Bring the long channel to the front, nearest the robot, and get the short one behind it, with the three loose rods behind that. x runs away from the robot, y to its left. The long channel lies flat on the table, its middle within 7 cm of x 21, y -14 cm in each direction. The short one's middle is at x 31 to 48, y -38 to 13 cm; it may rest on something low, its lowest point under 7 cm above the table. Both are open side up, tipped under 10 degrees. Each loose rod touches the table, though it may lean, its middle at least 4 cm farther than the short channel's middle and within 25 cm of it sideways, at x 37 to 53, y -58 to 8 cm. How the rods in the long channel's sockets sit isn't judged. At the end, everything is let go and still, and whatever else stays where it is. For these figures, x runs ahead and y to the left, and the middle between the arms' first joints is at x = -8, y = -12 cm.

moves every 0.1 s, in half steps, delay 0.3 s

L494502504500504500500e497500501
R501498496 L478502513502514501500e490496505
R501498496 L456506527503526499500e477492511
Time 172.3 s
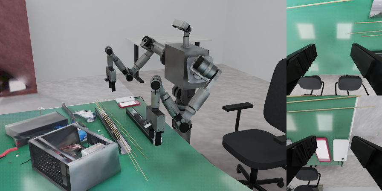C521 R437691798503600503465498593072e471671818 L513688583499600499463500593072e549672594

L436510542504538499500e466488517
L421512559506550502500e459486524
L410512571504558501500e453482530
L404512582504562499500e445476533
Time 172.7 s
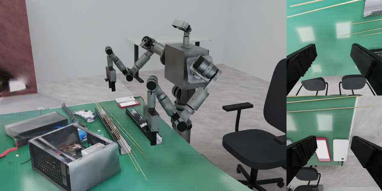C521 R437691798503600503465498593072e471671818 L506690588500600501476499597072e546671596

L403512590504566501500e444472537
L407512596503570503500e445468540
L412512600501570503500e446466542
L420510596499566502500e448462543
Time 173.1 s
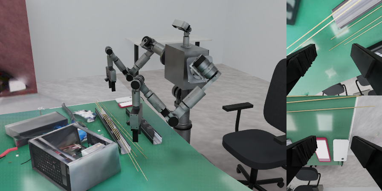C521 R437691798503600503465498593072e471671818 L487693604500600505521495598072e536667603

L428510591497564503500e453460542
L436508581497558503500e458462540
L446506572495552502500e463462538
L457504559495544502500e471466534
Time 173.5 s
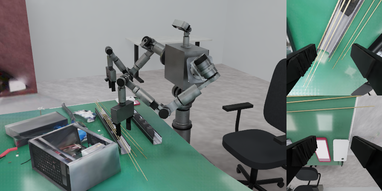C521 R437691798503600503465498593072e471671818 L467696627501600505571496570072e525659613

L466504545497536503500e478472526
L476504532497526501500e485480518
L486502516497514501500e490486511
L494498504e497494503
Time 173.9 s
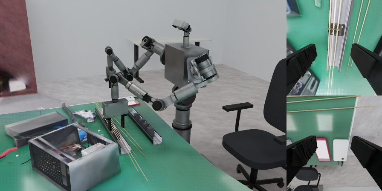C521 R437691798503600503465498593072e471671818 L457698641500600501591500542072e518652620

hold
hold
hold
hold
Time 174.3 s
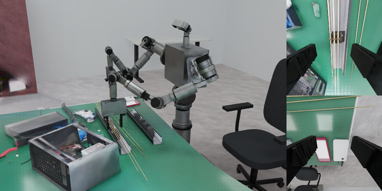C521 R437691798503600503464498593072e471671817 L455698643499600500593500536072e517650622

R496502492498496499500e498500495
R487506472496486499500e494498481
R478510443494472498500e490496462
R470514414491460495500e487492442
R465518391489448494500e484486428
R468518371488438498500e485482418
R473516358490432498500e488476410
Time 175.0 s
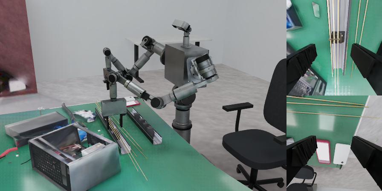C521 R434692789504600501450502587072e470670812 L455698643500600500593500536072e517650622

R479512348492428499500e487468406
R487508344492424504500e492462405
R495506349495424507500e497460409
R504504361500426506500e501456415
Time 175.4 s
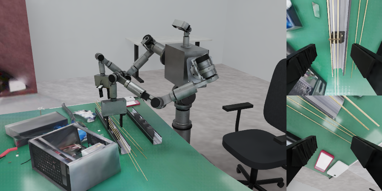C521 R426697758508600496412509547072e467665792 L455698643500600500593500536072e517650622

R509500376502432507500e503456422
R511498393503440510500e507460434
R512498415503450510500e508466448
R509498440502462507500e507474462
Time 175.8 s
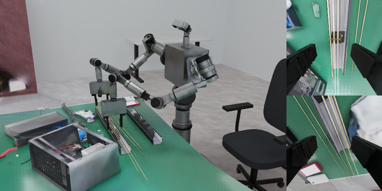C521 R426699729505600498400505493072e466657775 L455698643500600500593500536072e517650622

R506498466503478503500e504484478
R503498486502494501500e502492490
hold
hold
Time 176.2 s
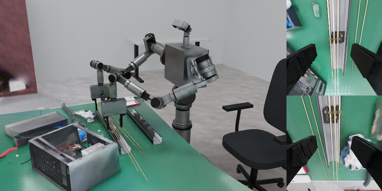C521 R428699716501600500406501467072e467651766 L455698643500600500593500536072e517650622

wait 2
R508508503500498500500 L509508503
R513514505 L519514507500498500500
R515516505500496500500 L523518508501496498500
R511514504 L519514507e508510484
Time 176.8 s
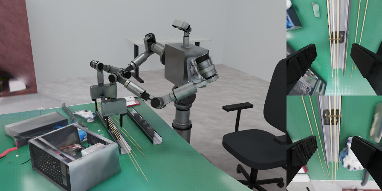C521 R427698715500600500406500465072e468651765 L456698643499600500593500536072e517651622

R506520502 L509520503e506504479
R502526501 L501526496
R501528503 L501528498
R502528501 L500528500
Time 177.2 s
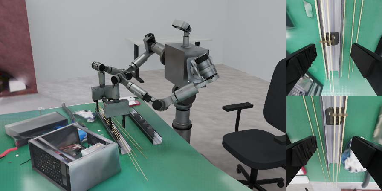C521 R430702716500600500407500463072e470654767 L459701645500600501593500537072e519654621

R500528500 L502528501e504502484
R500528500 L503526499e503500480
R501526503 L500524494
R502522501 L501522498
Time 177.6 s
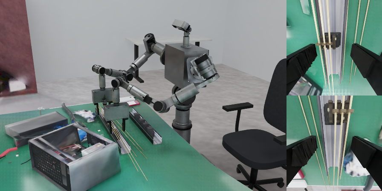C521 R430707716500600500407500463072e471655767 L459706645500600501593500537072e521655619

R502518501 L500520500
R500518500e494504511 L500518500
R500516500e492504510 L501516498e500496483
R499514502 L503516499e499494480
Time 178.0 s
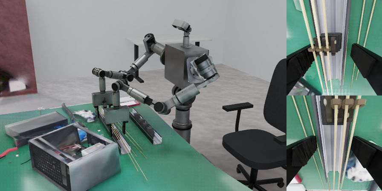C521 R430712716500600500407500463072e472657768 L459711645500600501593500537072e521655617

R499514502 L499514496
R502510501 L500508500
R502508501 L500506500
R500508500 L500510500
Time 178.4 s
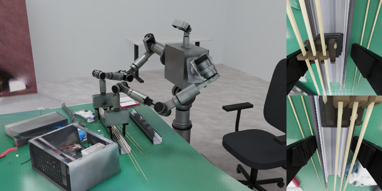C521 R430715715500600500407500463072e471658769 L459715645500600501593500537072e522655615

R500506500500500500473 L501506498500498500473
R500502500500500500473 L503502499500498500473e498494489
R500500500500500500489 L500500500500500500489e497494490
R500500500500500500489 L500500500498500499489
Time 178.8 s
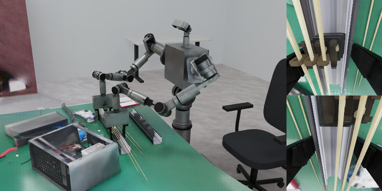C521 R430717715500600500407500463057e472658770 L459716645499600501593500538057e522655615

R500500500500500500489 L500500500500500500489
R500482500 L500482500
R500464500 L500464500
R498476499 L500476500
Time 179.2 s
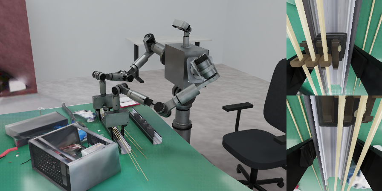C521 R430717715500600500407500463057e471658770 L459716645499600501593500538057e521654614

R499492497 L498494499
hold
hold
R527468512 L528468510
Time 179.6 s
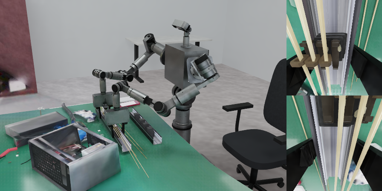C521 R431713716500600501407501462057e472658770 L459713645500600501592499538057e521654614

R556436521 L556436521
R563426521 L563426525
R564428523 L563426525
R548460515 L546458519
R531490509 L529490513e505502487
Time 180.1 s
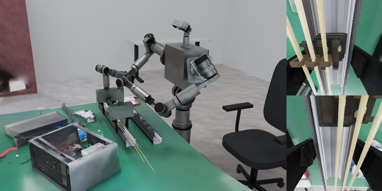C521 R440702719501600501407501462057e474660770 L469702648501600501592499538057e522655613

R526500510 L526502510e504500482
R526502510e501512515 L525502507
R526500510e498510516 L524500509
R524500511 L526500510
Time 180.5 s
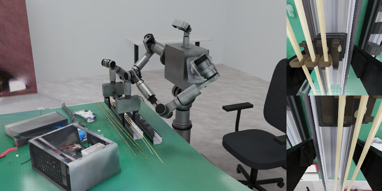C521 R448697722500600501407501462057e477662771 L476697651500600501592499538057e523657613

R526500510 L526500510
R526500510 L526500511e503502491
R526502510 L526500511e503498486
R526502510 L525502507
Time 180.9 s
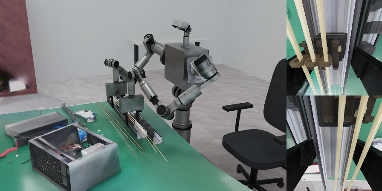C521 R453697724500600500407500463057e478665773 L482696653500600501593500538057e525658612

R526500510e500508513 L527502508
R526500510e497508514 L526500510
R524500511 L526500511
R524500509 L526500510e503500492
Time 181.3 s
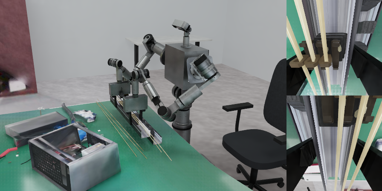C521 R459697726500600500407500463057e480667774 L487696655500600501593500538057e526659611

R527500508 L526500510e502498488
R526500510 L525500507
R526500510e500506513 L526502510
R526500510e495506513 L526502510
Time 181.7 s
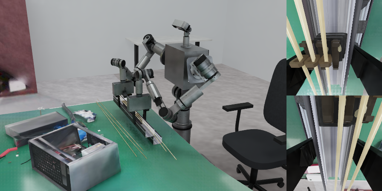C521 R465697728500600500407500462057e481669776 L494696657500600501592500538057e528661611

R526500511 L526500511
R526500510 L526500511e501498496
R526502510 L526500510e499498491
R526502510 L525500507
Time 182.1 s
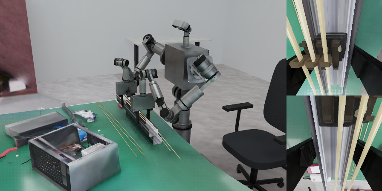C521 R470697730500600500407500463057e483670778 L498696659500600501593500538057e530662611

R526500510e496504511 L526502510
R527500508e491502512 L526502510
R524500509 L526500510
R524500509 L527500512e500500500
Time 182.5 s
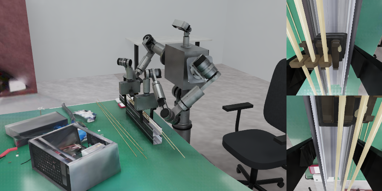C521 R477697732500600500407500463057e485672779 L505696661500600501593499537057e531663611

R526500510 L527500512e499498497
R526500510 L524500509
R526500510e495502509 L524500509500502500490
R526500510e490502509 L526500510
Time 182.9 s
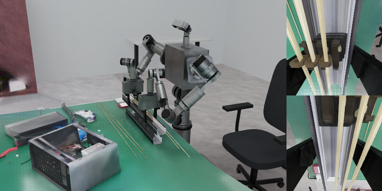C521 R482697734500600500407500462057e485673781 L510696664500600501592500538057e532664612

R526500511 L526500510
R526500510 L528502510
R526502510 L526504510e498498499
R526504510e497502509 L526504510e497496497
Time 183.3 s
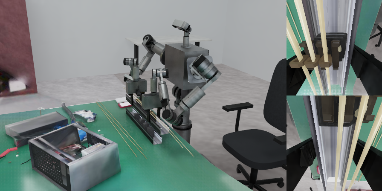C521 R487697736500600500407500463057e486674782 L515696665500600501593500537057e533665613

R526506510e490502509 L524504509
R523506508 L524506509
R519512507 L521514508
R517520506 L519520507
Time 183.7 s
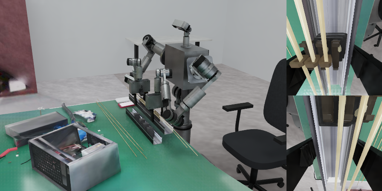C521 R493697738500600500407500463057e488675783 L521697667500600501593500537057e534666614

R517522506e494506521 L517522506
R516522508e488504521 L517522506e504500489
R512522507 L516524504e503500486
R512524507 L512524502
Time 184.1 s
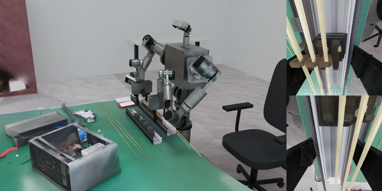C521 R498701740500600500407501463057e489677786 L525701669500600501593499537057e537668614

R513522505 L512524502
R511520504 L512520502
R507516505e488500515 L508516501
R505516504e483498513 L506516502
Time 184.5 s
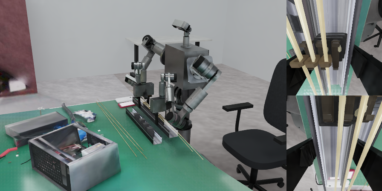C521 R500706741500600500407500463057e488678790 L528705670500600501593499538057e539669612

R501516503 L502516501
R502514501 L502516501
R502514501 L502514501
R500512500 L503512499
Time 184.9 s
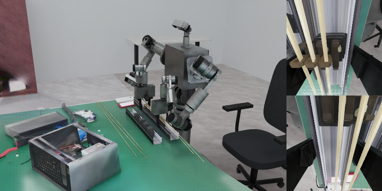C521 R501709741500600500407500463057e488678793 L529708670500600501593500537057e541670611

R500510500 L503512499
R502510501 L500512500
R501510503e488498509 L500510500
R501508503e485496507 L502508501
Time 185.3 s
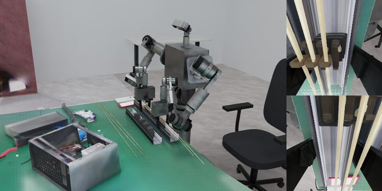C521 R501712741500600500407500463057e487679795 L529711670500600501593500538057e542670610

R500506500 L502508501
R500506500 L500506500
R500506500 L500506500
R500506500 L500506500e509506505
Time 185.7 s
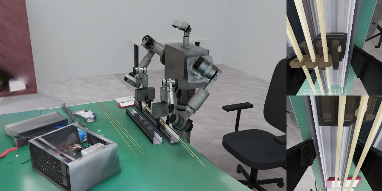C521 R502713741500600500407500463057e486679796 L530713671500600501593499537057e542671609

R500504500 L500506500e511508506
R500504500 L502506501
R500504500 L502504501
R500504500 L500504500
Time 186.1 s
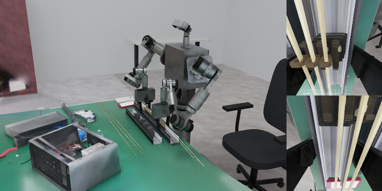C521 R501715741500600500407500463057e486679796 L529714670500600501593500538057e543671609

R500506500 L500506500
R500504500e488496504 L501506498
R500504500e488496504 L502504501
R499504502 L502504501
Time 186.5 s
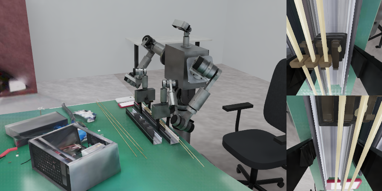C521 R501715741500600500407500463057e486679797 L529715670500600501593500537057e544672609

R499504502 L500504500
R500506500 L500506500
R500504500500502500516
R502500501500502500516
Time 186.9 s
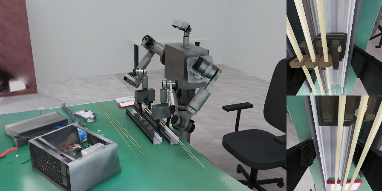C521 R501716741500600500407500463057e485679797 L530716671500600501593500538057e545672609

R502500501500500500506
hold
hold
hold
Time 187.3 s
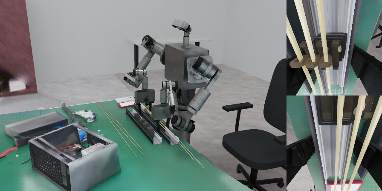C521 R501717741500600500407500463072e485679798 L530717670500600501593500538057e545672608

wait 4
R500488500
R500476500
R499450497
R499428497
R499422496
R499422496
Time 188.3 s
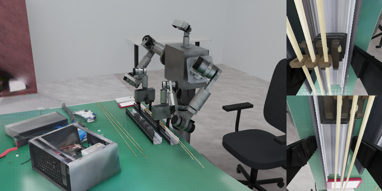C521 R501712742500600501407500464072e484677794 L530717670500600501593500538057e545672608

R499454496
R502486494e489490490
Re489496500
hold
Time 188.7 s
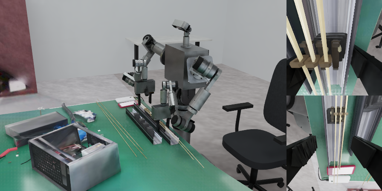C521 R501698742500600501407500464072e483674785 L530717670500600501593500538057e545672608

hold
hold
R493502495e494498500
R476504483503498499500e484492498
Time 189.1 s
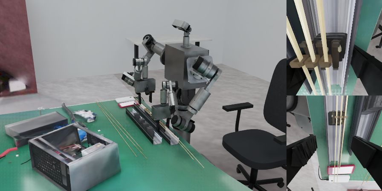C521 R502697741500600500407500463072e481673784 L530717670500600501593500538057e545672608

R454508468503496499500e472484494
R434510454503494499500e460476492
R415512446504494499500e451466488
R398510441e445460486
R385506443502498501500e445456488
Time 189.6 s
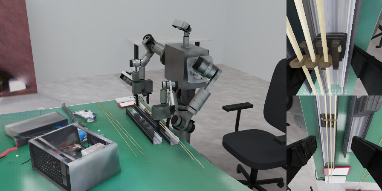C521 R493699735501600502408502460072e476670783 L530717670500600501593500538057e545672608

R376504448e447452489
R376500455497500501500e450452492
R383494464e457456495
R397492473497500501500e464460493
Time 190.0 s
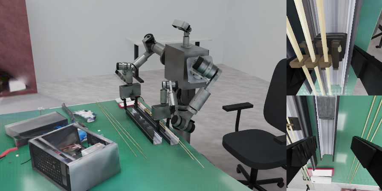C521 R473701724501600503409503458072e467663781 L530717670500600501593500538057e545672608

R421492482e474470497
R454494492497502501500e485482501
R482498498e493494502
hold
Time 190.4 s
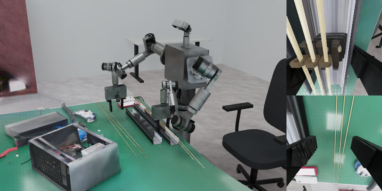C521 R450700717501600501410501457072e459654779 L530717670500600501593500538057e545672608

hold
hold
hold
R499524497e506508502
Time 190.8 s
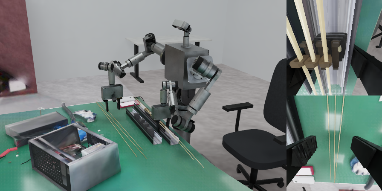C521 R446700716500600500409500458072e458653780 L530717670500600501593500538057e545672608

R498580495500502500500e519530511
R499624502500504500500e529544519
R504604508503504499500e525536518
R504548508e512516507
R502508501
R500500500
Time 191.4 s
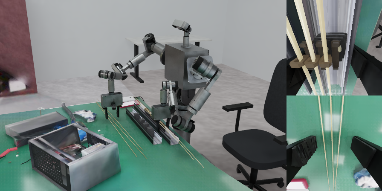C521 R445717716500600500408500460072e460657782 L530717670500600501593500538057e545672608

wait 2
R500502500
R500504500
R500504500
R500504500
R500506500e513510498
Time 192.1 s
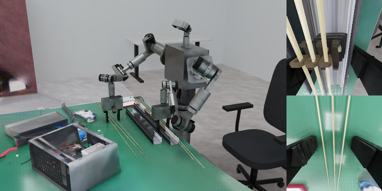C521 R445721716500600501408500460072e462659782 L530717670500600501593500538057e545672608

R500506500e516512497
R502506501
R500500500
R500500500
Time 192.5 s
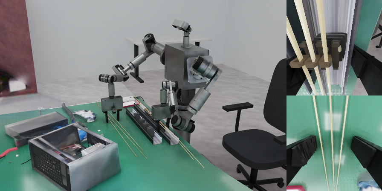C521 R444721716499600500408499460072e463660782 L530717670500600501593500538057e545672608

hold
hold
R500500500500500500460
R500500500500500500460
R500500500500500500467
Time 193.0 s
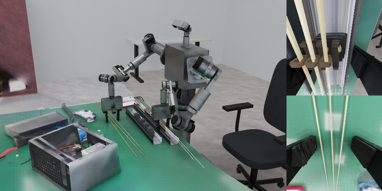C521 R444721716499600500408500460072e464660782 L530717670500600501593500538057e545672608

R500502500500500500479
R500502500500500500491
hold
hold
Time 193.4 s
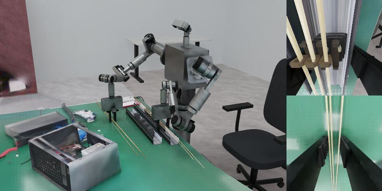C521 R444721716499600500408500460022e464660782 L530717670500600501593500538057e545672608

hold
hold
hold
hold
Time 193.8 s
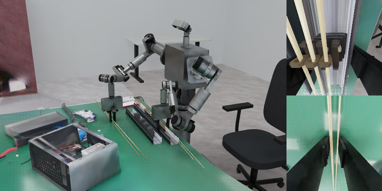C521 R444721716499600500408500460017e464660782 L530717670500600501593500538057e545672608

hold
hold
R500500500500500500495
R500500500500500500507
R502500501500500500507
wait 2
R500496500
R500492500
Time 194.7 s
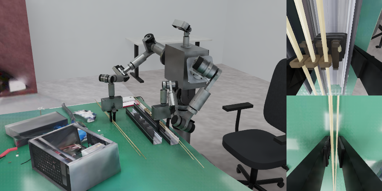C521 R444721716499600500408499460014e464660782 L530717670500600501593500538057e545672608

R498486499
R498478499
R500486500
R501496498e508504495
Re508504495
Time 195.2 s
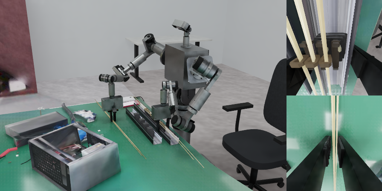C521 R445720716500600501409500460014e464660782 L530717670500600501593500538057e545672608

hold
R477486492500502500506
R455470484500504500500
R459482483500504500506
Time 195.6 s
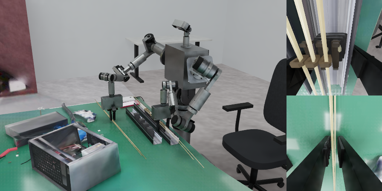C521 R444718716499600500408499460014e464660781 L530717670500600501593500538057e545672608

R472502490
R477510492500504500506
R476510491e509496482
R477512492500502500506e511496481
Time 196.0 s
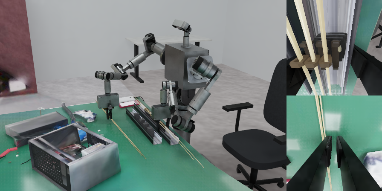C521 R438716713500600501407501462009e461655777 L530717670500600501593500538057e545672608

R483514489
R480516491500504500506
R477516492
R489508496500502500506
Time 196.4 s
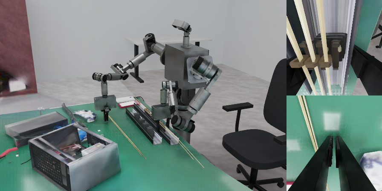C521 R432719712500600501407500464005e462654774 L530717670500600501593500538057e545672608

R498504499
R501508498500500500506
R500506500500500500514e511504493
R500502500500498500512e511504493
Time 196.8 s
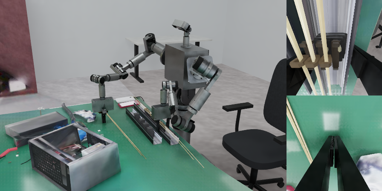C521 R429721711500600501406500466001e462653773 L530717670500600501593500538057e545672608

R504502499
hold
hold
hold
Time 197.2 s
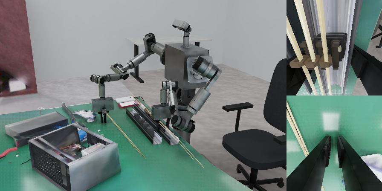C521 R429721711499600500406499465013e463653772 L530717670500600501593500538057e545672608

R500488500
R500476500
R501448498500500500540
R499424497500500500540
R497416497499500502535
R497416497499500502519
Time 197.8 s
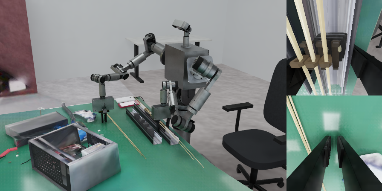C521 R430718711500600501406500465025e463652772 L530717670500600501593500538057e545672608

R497452497498500499505
R497486497e507500492
Re511506493
hold
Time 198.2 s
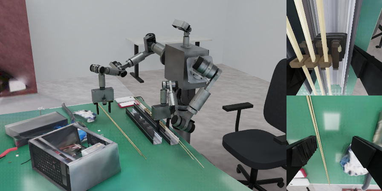C521 R430702710500600501406500465072e460648770 L530717670500600501593500538057e545672608

hold
hold
hold
hold
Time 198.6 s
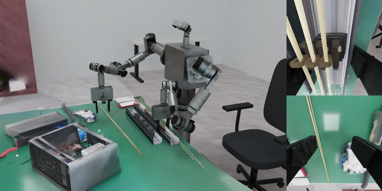C521 R429701710500600500406500465072e460647769 L530717670500600501593500538057e545672608

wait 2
R509508503500500500460
R517516506500498500460
R518520509500496500479
R518520509500496500491
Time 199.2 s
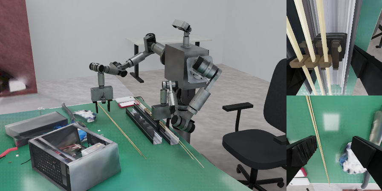C521 R430701710500600500406500465049e461648770 L530717670500600501593500538057e545672608

R521522508
R521522508500496500500e523524502
R519520507e525524503
R521520506500496500500
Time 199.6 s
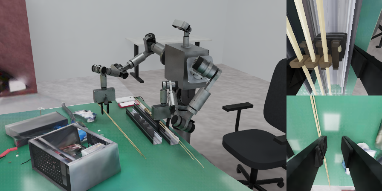C521 R433705712500600500407500463029e463652771 L530717670500600501593500538057e545672608

R521520508
R518520509500496500500
R517518506
R517516506500498500500
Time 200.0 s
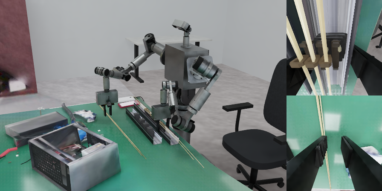C521 R438709713500600500408500460029e467657773 L530717670500600501593500538057e545672608

R513514505
R509514503
R509514503
R509512505
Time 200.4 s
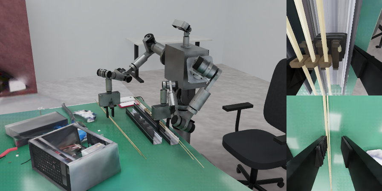C521 R441713715500600500409500459029e469660775 L530717670500600501593500538057e545672608

R509512503
R508510503
R508510503
R506510502
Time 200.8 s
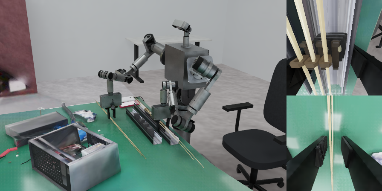C521 R443715716500600500409500458029e470662776 L530717670500600501593500538057e545672608

R506508502
R504504501
R504506501
R502508501
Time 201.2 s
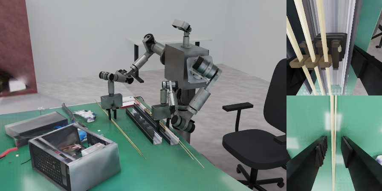C521 R445717716500600500409500458029e472664777 L530717670500600501593500538057e545672608

R500508500
R500506500
R500504500
R502504501
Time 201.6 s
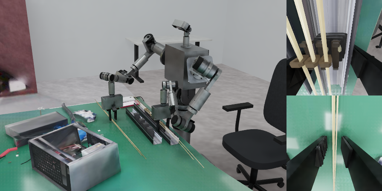C521 R445718716500600500409500458029e472664777 L530717670500600501593500538057e545672608

R502504501
R500504500
R500504500
R500504500
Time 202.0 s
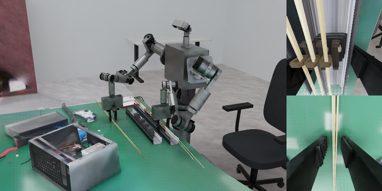C521 R445719716500600500409500458029e472664778 L530717670500600501593500538057e545672608

R500506500
R500506500
hold
R500502500
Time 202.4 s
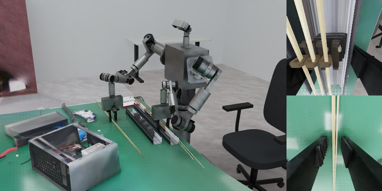C521 R445720716500600500409500459029e473665778 L530717670500600501593500538057e545672608

R500504500
R500504500
hold
R500502500500498500487
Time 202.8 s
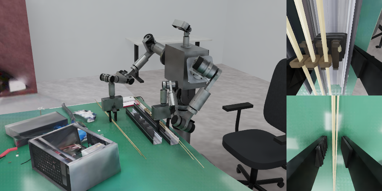C521 R445721716500600500409500459029e473665778 L530717670500600501593500538057e545672608

R500502500500498500487
R500500500500500500494
hold
hold
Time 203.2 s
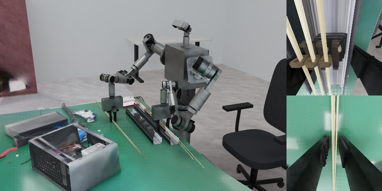C521 R445721716500600500409500458018e473665778 L530717670500600501593500538057e545672608

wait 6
R500502500500500500495
R500502500500500500495
R499500502500500500495
R499500502500500500495
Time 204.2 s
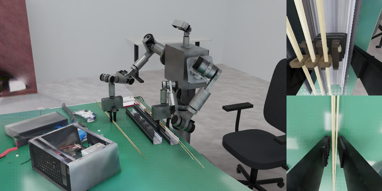C521 R445721716500600500409500458016e473665778 L530717670500600501593500538057e545672608

R500500500500500500495
R500500500500500500495
R500500500500500500495
R500500500500500500495
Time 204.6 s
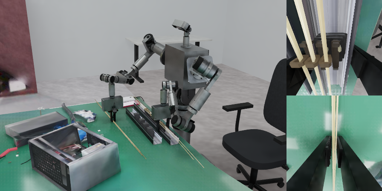C521 R445721716500600500409500458009e473665778 L530717670500600501593500538057e545672608

R500500500500500500495
R500500500500500500507
hold
hold
hold
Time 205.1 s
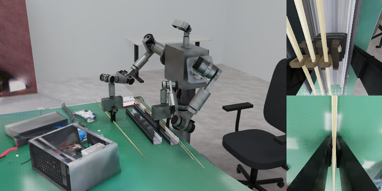C521 R445721716500600500409500458007e473665778 L530717670500600501593500538057e545672608

R499496502
R500492500
R500484500
R500476500
R476470491500502500500
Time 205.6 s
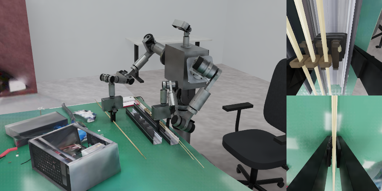C521 R445721716500600500409500458007e473665778 L530717670500600501593500538057e545672608

R454466481500504500500
R457482482500504500500
R469500486500504500500
R476508491
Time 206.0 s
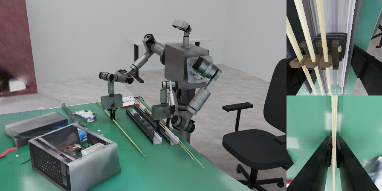C521 R442716715501600501409501459007e471662776 L530717670500600501593500538057e545672608

R476510491500502500500
R476512491500504500500
R477512492
R477512492500502500500
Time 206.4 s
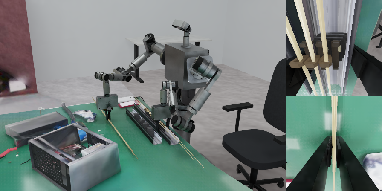C521 R436717713501600501408501461007e468658773 L530717670500600501593500538057e545672608

R477512492
R487506495499504502500
R496504499500506500500
R498506499
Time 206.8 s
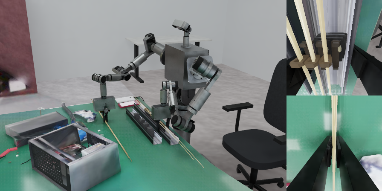C521 R432720711501600501407501463007e466655771 L530717670500600501593500538057e545672608

R498508499e510504495
R500504500499500502514e512506496
R500500500500502500505
hold
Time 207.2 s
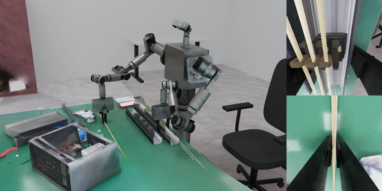C521 R430721711500600501406501465008e466654770 L530717670500600501593500538057e545672608

hold
hold
hold
hold
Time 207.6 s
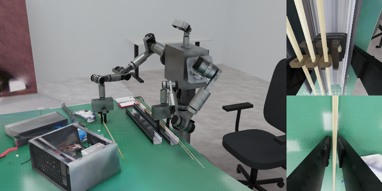C521 R429721711500600501406500466014e467654769 L530717670500600501593500538057e545672608

R500488500
R500476500
R499448497497500501540
R499424497497500501540
R496418499500500500535
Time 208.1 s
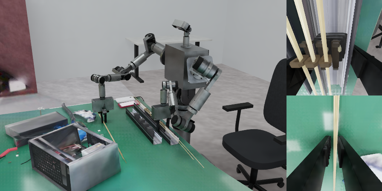C521 R430719711500600502406501466014e466653769 L530717670500600501593500538057e545672608

R497416497500498500519
R497450497499500502505
R497486497
hold
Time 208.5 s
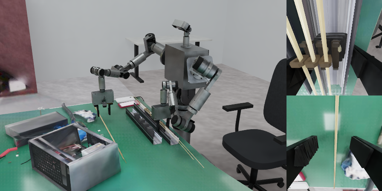C521 R430705711501600501406501465070e464650768 L530717670500600501593500538057e545672608

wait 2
R513500494e504504499
R545502480e515512493
R590504465e533520484
R632504454e548528479
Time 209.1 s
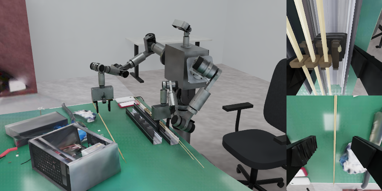C521 R430700710500600501406500466072e465649766 L530717670500600501593500538057e545672608

R661504455e558530476
R675502464e561530478
R677500477500496500500e560528481
R661498491500494500500e555524484
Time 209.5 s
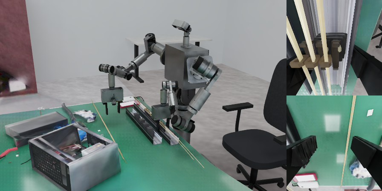C521 R451701702499600500406500467072e471653764 L530717670500600501593500538057e545672608

R628498500500494500500e545518489
R576500502e527512495
R529500502e511506500
R506500500
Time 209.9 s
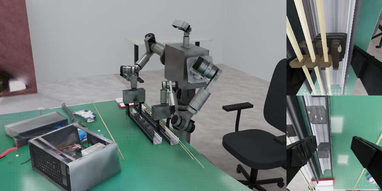C521 R490700698500600500407500464072e483658760 L530717670500600501593500538057e545672608

hold
hold
hold
R502512501
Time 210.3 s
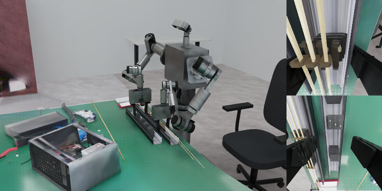C521 R493700698500600500407500464072e486659759 L530717670500600501593500538057e545672608

R504522501
R503516503
R501518503
R500524500
R500528500
R500528500
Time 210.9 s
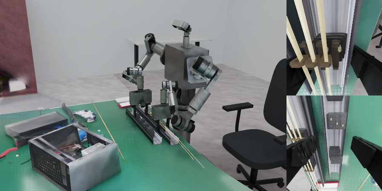C521 R494704699500600500407500464072e486661760 L530717670500600501593500538057e545672608

R501516503
R501514503e488502509
R500520500e488502509
R497522501
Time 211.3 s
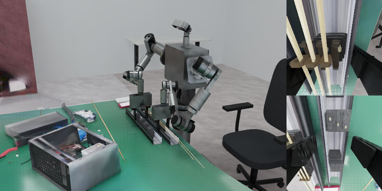C521 R494709699500600500407500464072e487662762 L530717670500600501593500538057e545672608

R499518502
R500516500
R500514500
R500512500
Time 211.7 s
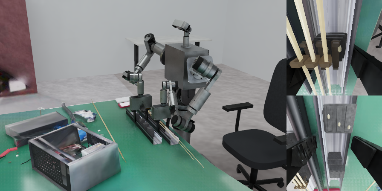C521 R494713699500600500407500464072e486663763 L530717670500600501593500538057e545672608

R500510500
R499510502
R502506501500498500472
R502502501500500500472
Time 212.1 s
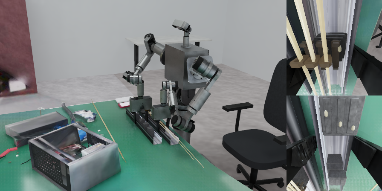C521 R494715698500600500407500464072e486664764 L530717670500600501593500538057e545672608

R500500500500500500489
R500500500500500500489
R500500500500500500489
R500480500
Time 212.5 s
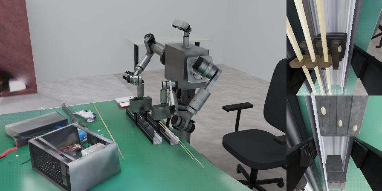C521 R494716699499600500407500464057e486664764 L530717670500600501593500538057e545672608

R500460500
R499472497
R499492497e489494500
hold
hold
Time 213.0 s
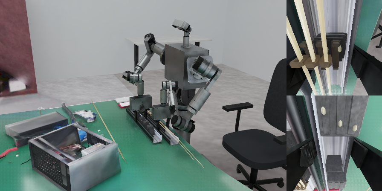C521 R494713699500600501407500464057e486663763 L530717670500600501593500538057e545672608

hold
R487500500 L492496497
R477500500 L487494495
R471500498 L485494495
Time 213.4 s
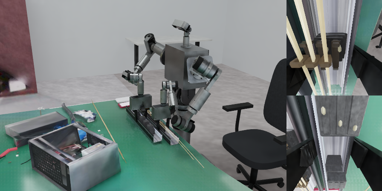C521 R494712699500600501407500464057e484662763 L530717670500600501593500538057e545672608

R471500498 L483494494
R471498498 L483496494
R473498499 L483498494
R472500500 L483500494
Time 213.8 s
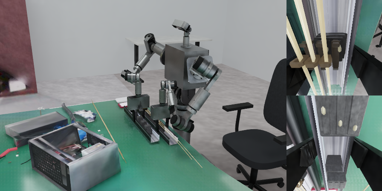C521 R489712699500600501407500464057e482661764 L527716669501600500593499536057e544671608

R472500500 L483500494
R471500498500502500490 L483500494e501502503
R471500498 L483500494e502502505
R470500500 L483500494
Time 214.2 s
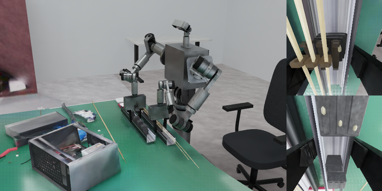C521 R484712699500600501407500464057e479660764 L524716668501600500593499536057e543670607

R473500499 L485500495
R473498499 L483498494
R471498498 L483500494
R471500498 L482500496
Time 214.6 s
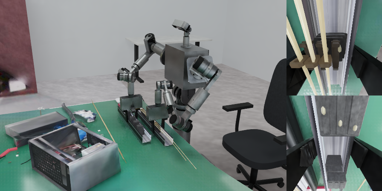C521 R478712699500600501407500465057e477659764 L521716667501600500593499536057e542670606

R472500500e500498500 L484500496
R472500500500502500490e500500500 L483498494
R473500499 L483498494
R471500498 L483500494
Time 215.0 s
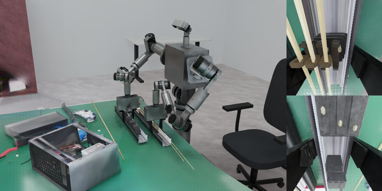C521 R471712698500600501407500464057e474657765 L517716666501600500593499536057e541669606

R473498499 L485500495
R473498499 L485500495
R471500498 L483500494
R471500498 L483498494e498502506
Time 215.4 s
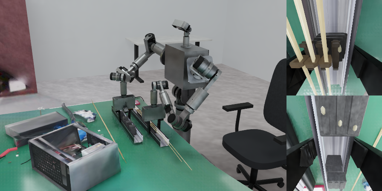C521 R466712698500600501406500465057e473656764 L515716664501600500593499536057e540668605

R473500499 L483498494e500502506
R473504499e503498497 L481500495
R473508499e505500498 L479500494
R477510498 L479500492
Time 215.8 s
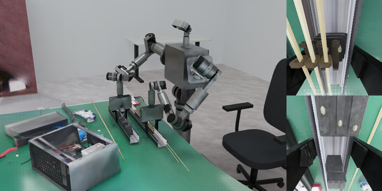C521 R460712698500600501406500465057e471654764 L511716662501600500593499536057e539667604

R485506499 L487500495
R491508501 L496500499
R492514499 L500502500
R494514500 L500506500
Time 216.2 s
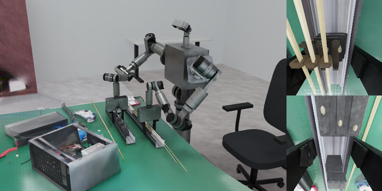C521 R455714698500600501406500465057e471654764 L507716661501600500593499537057e538667604

R497510501 L500506500
R500506500500502500516 L500504500500500500517
R500502500500502500516 L500502500500500500516
R498500499500500500506 L500500500500500500505
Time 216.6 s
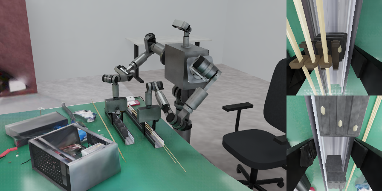C521 R454716698500600501406500465057e471654764 L507717662501600500593499537057e538667604

hold
hold
hold
R500488500 L500488500
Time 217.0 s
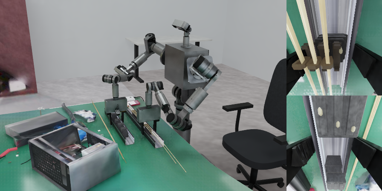C521 R453717697500600501406500466072e471654764 L507717662500600501593499537073e538667604

R500476500 L500476500
R500438500e500488489 L504438482
R498408499e494476483 L511404464
R499396496 L513394460
R499396497 L513396460e474486514
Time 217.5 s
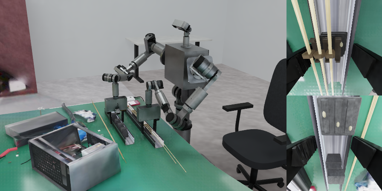C521 R453710698500600501406500466072e472652762 L508710660501600500593499537073e536665604

R506442494 L506440479e486494516
R510486495 L498484499
hold
Re489502507
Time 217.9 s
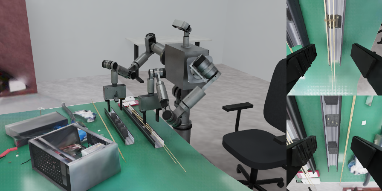C521 R452692698499600501406499465072e477649755 L510692652500600500593500537073e532662604

Re486502508
Re486502508
Re486502508
Re486502508
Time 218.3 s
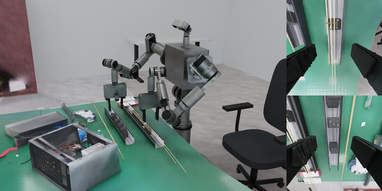C521 R453691697499600500406500466072e481648753 L509691652499600501593500537073e532662604

Re486502508
Re486502508
Re486502508
Re486502508
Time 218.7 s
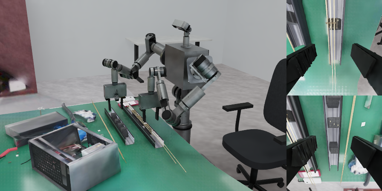C521 R453691697499600500406500466072e481648753 L509691652499600501593500537073e532662604

Re486502508
Re486502508
Re486502508
Re486502508
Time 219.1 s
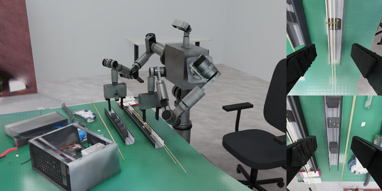C521 R453691697499600500406500466072e481648753 L509691652499600501593500537073e532662604

done
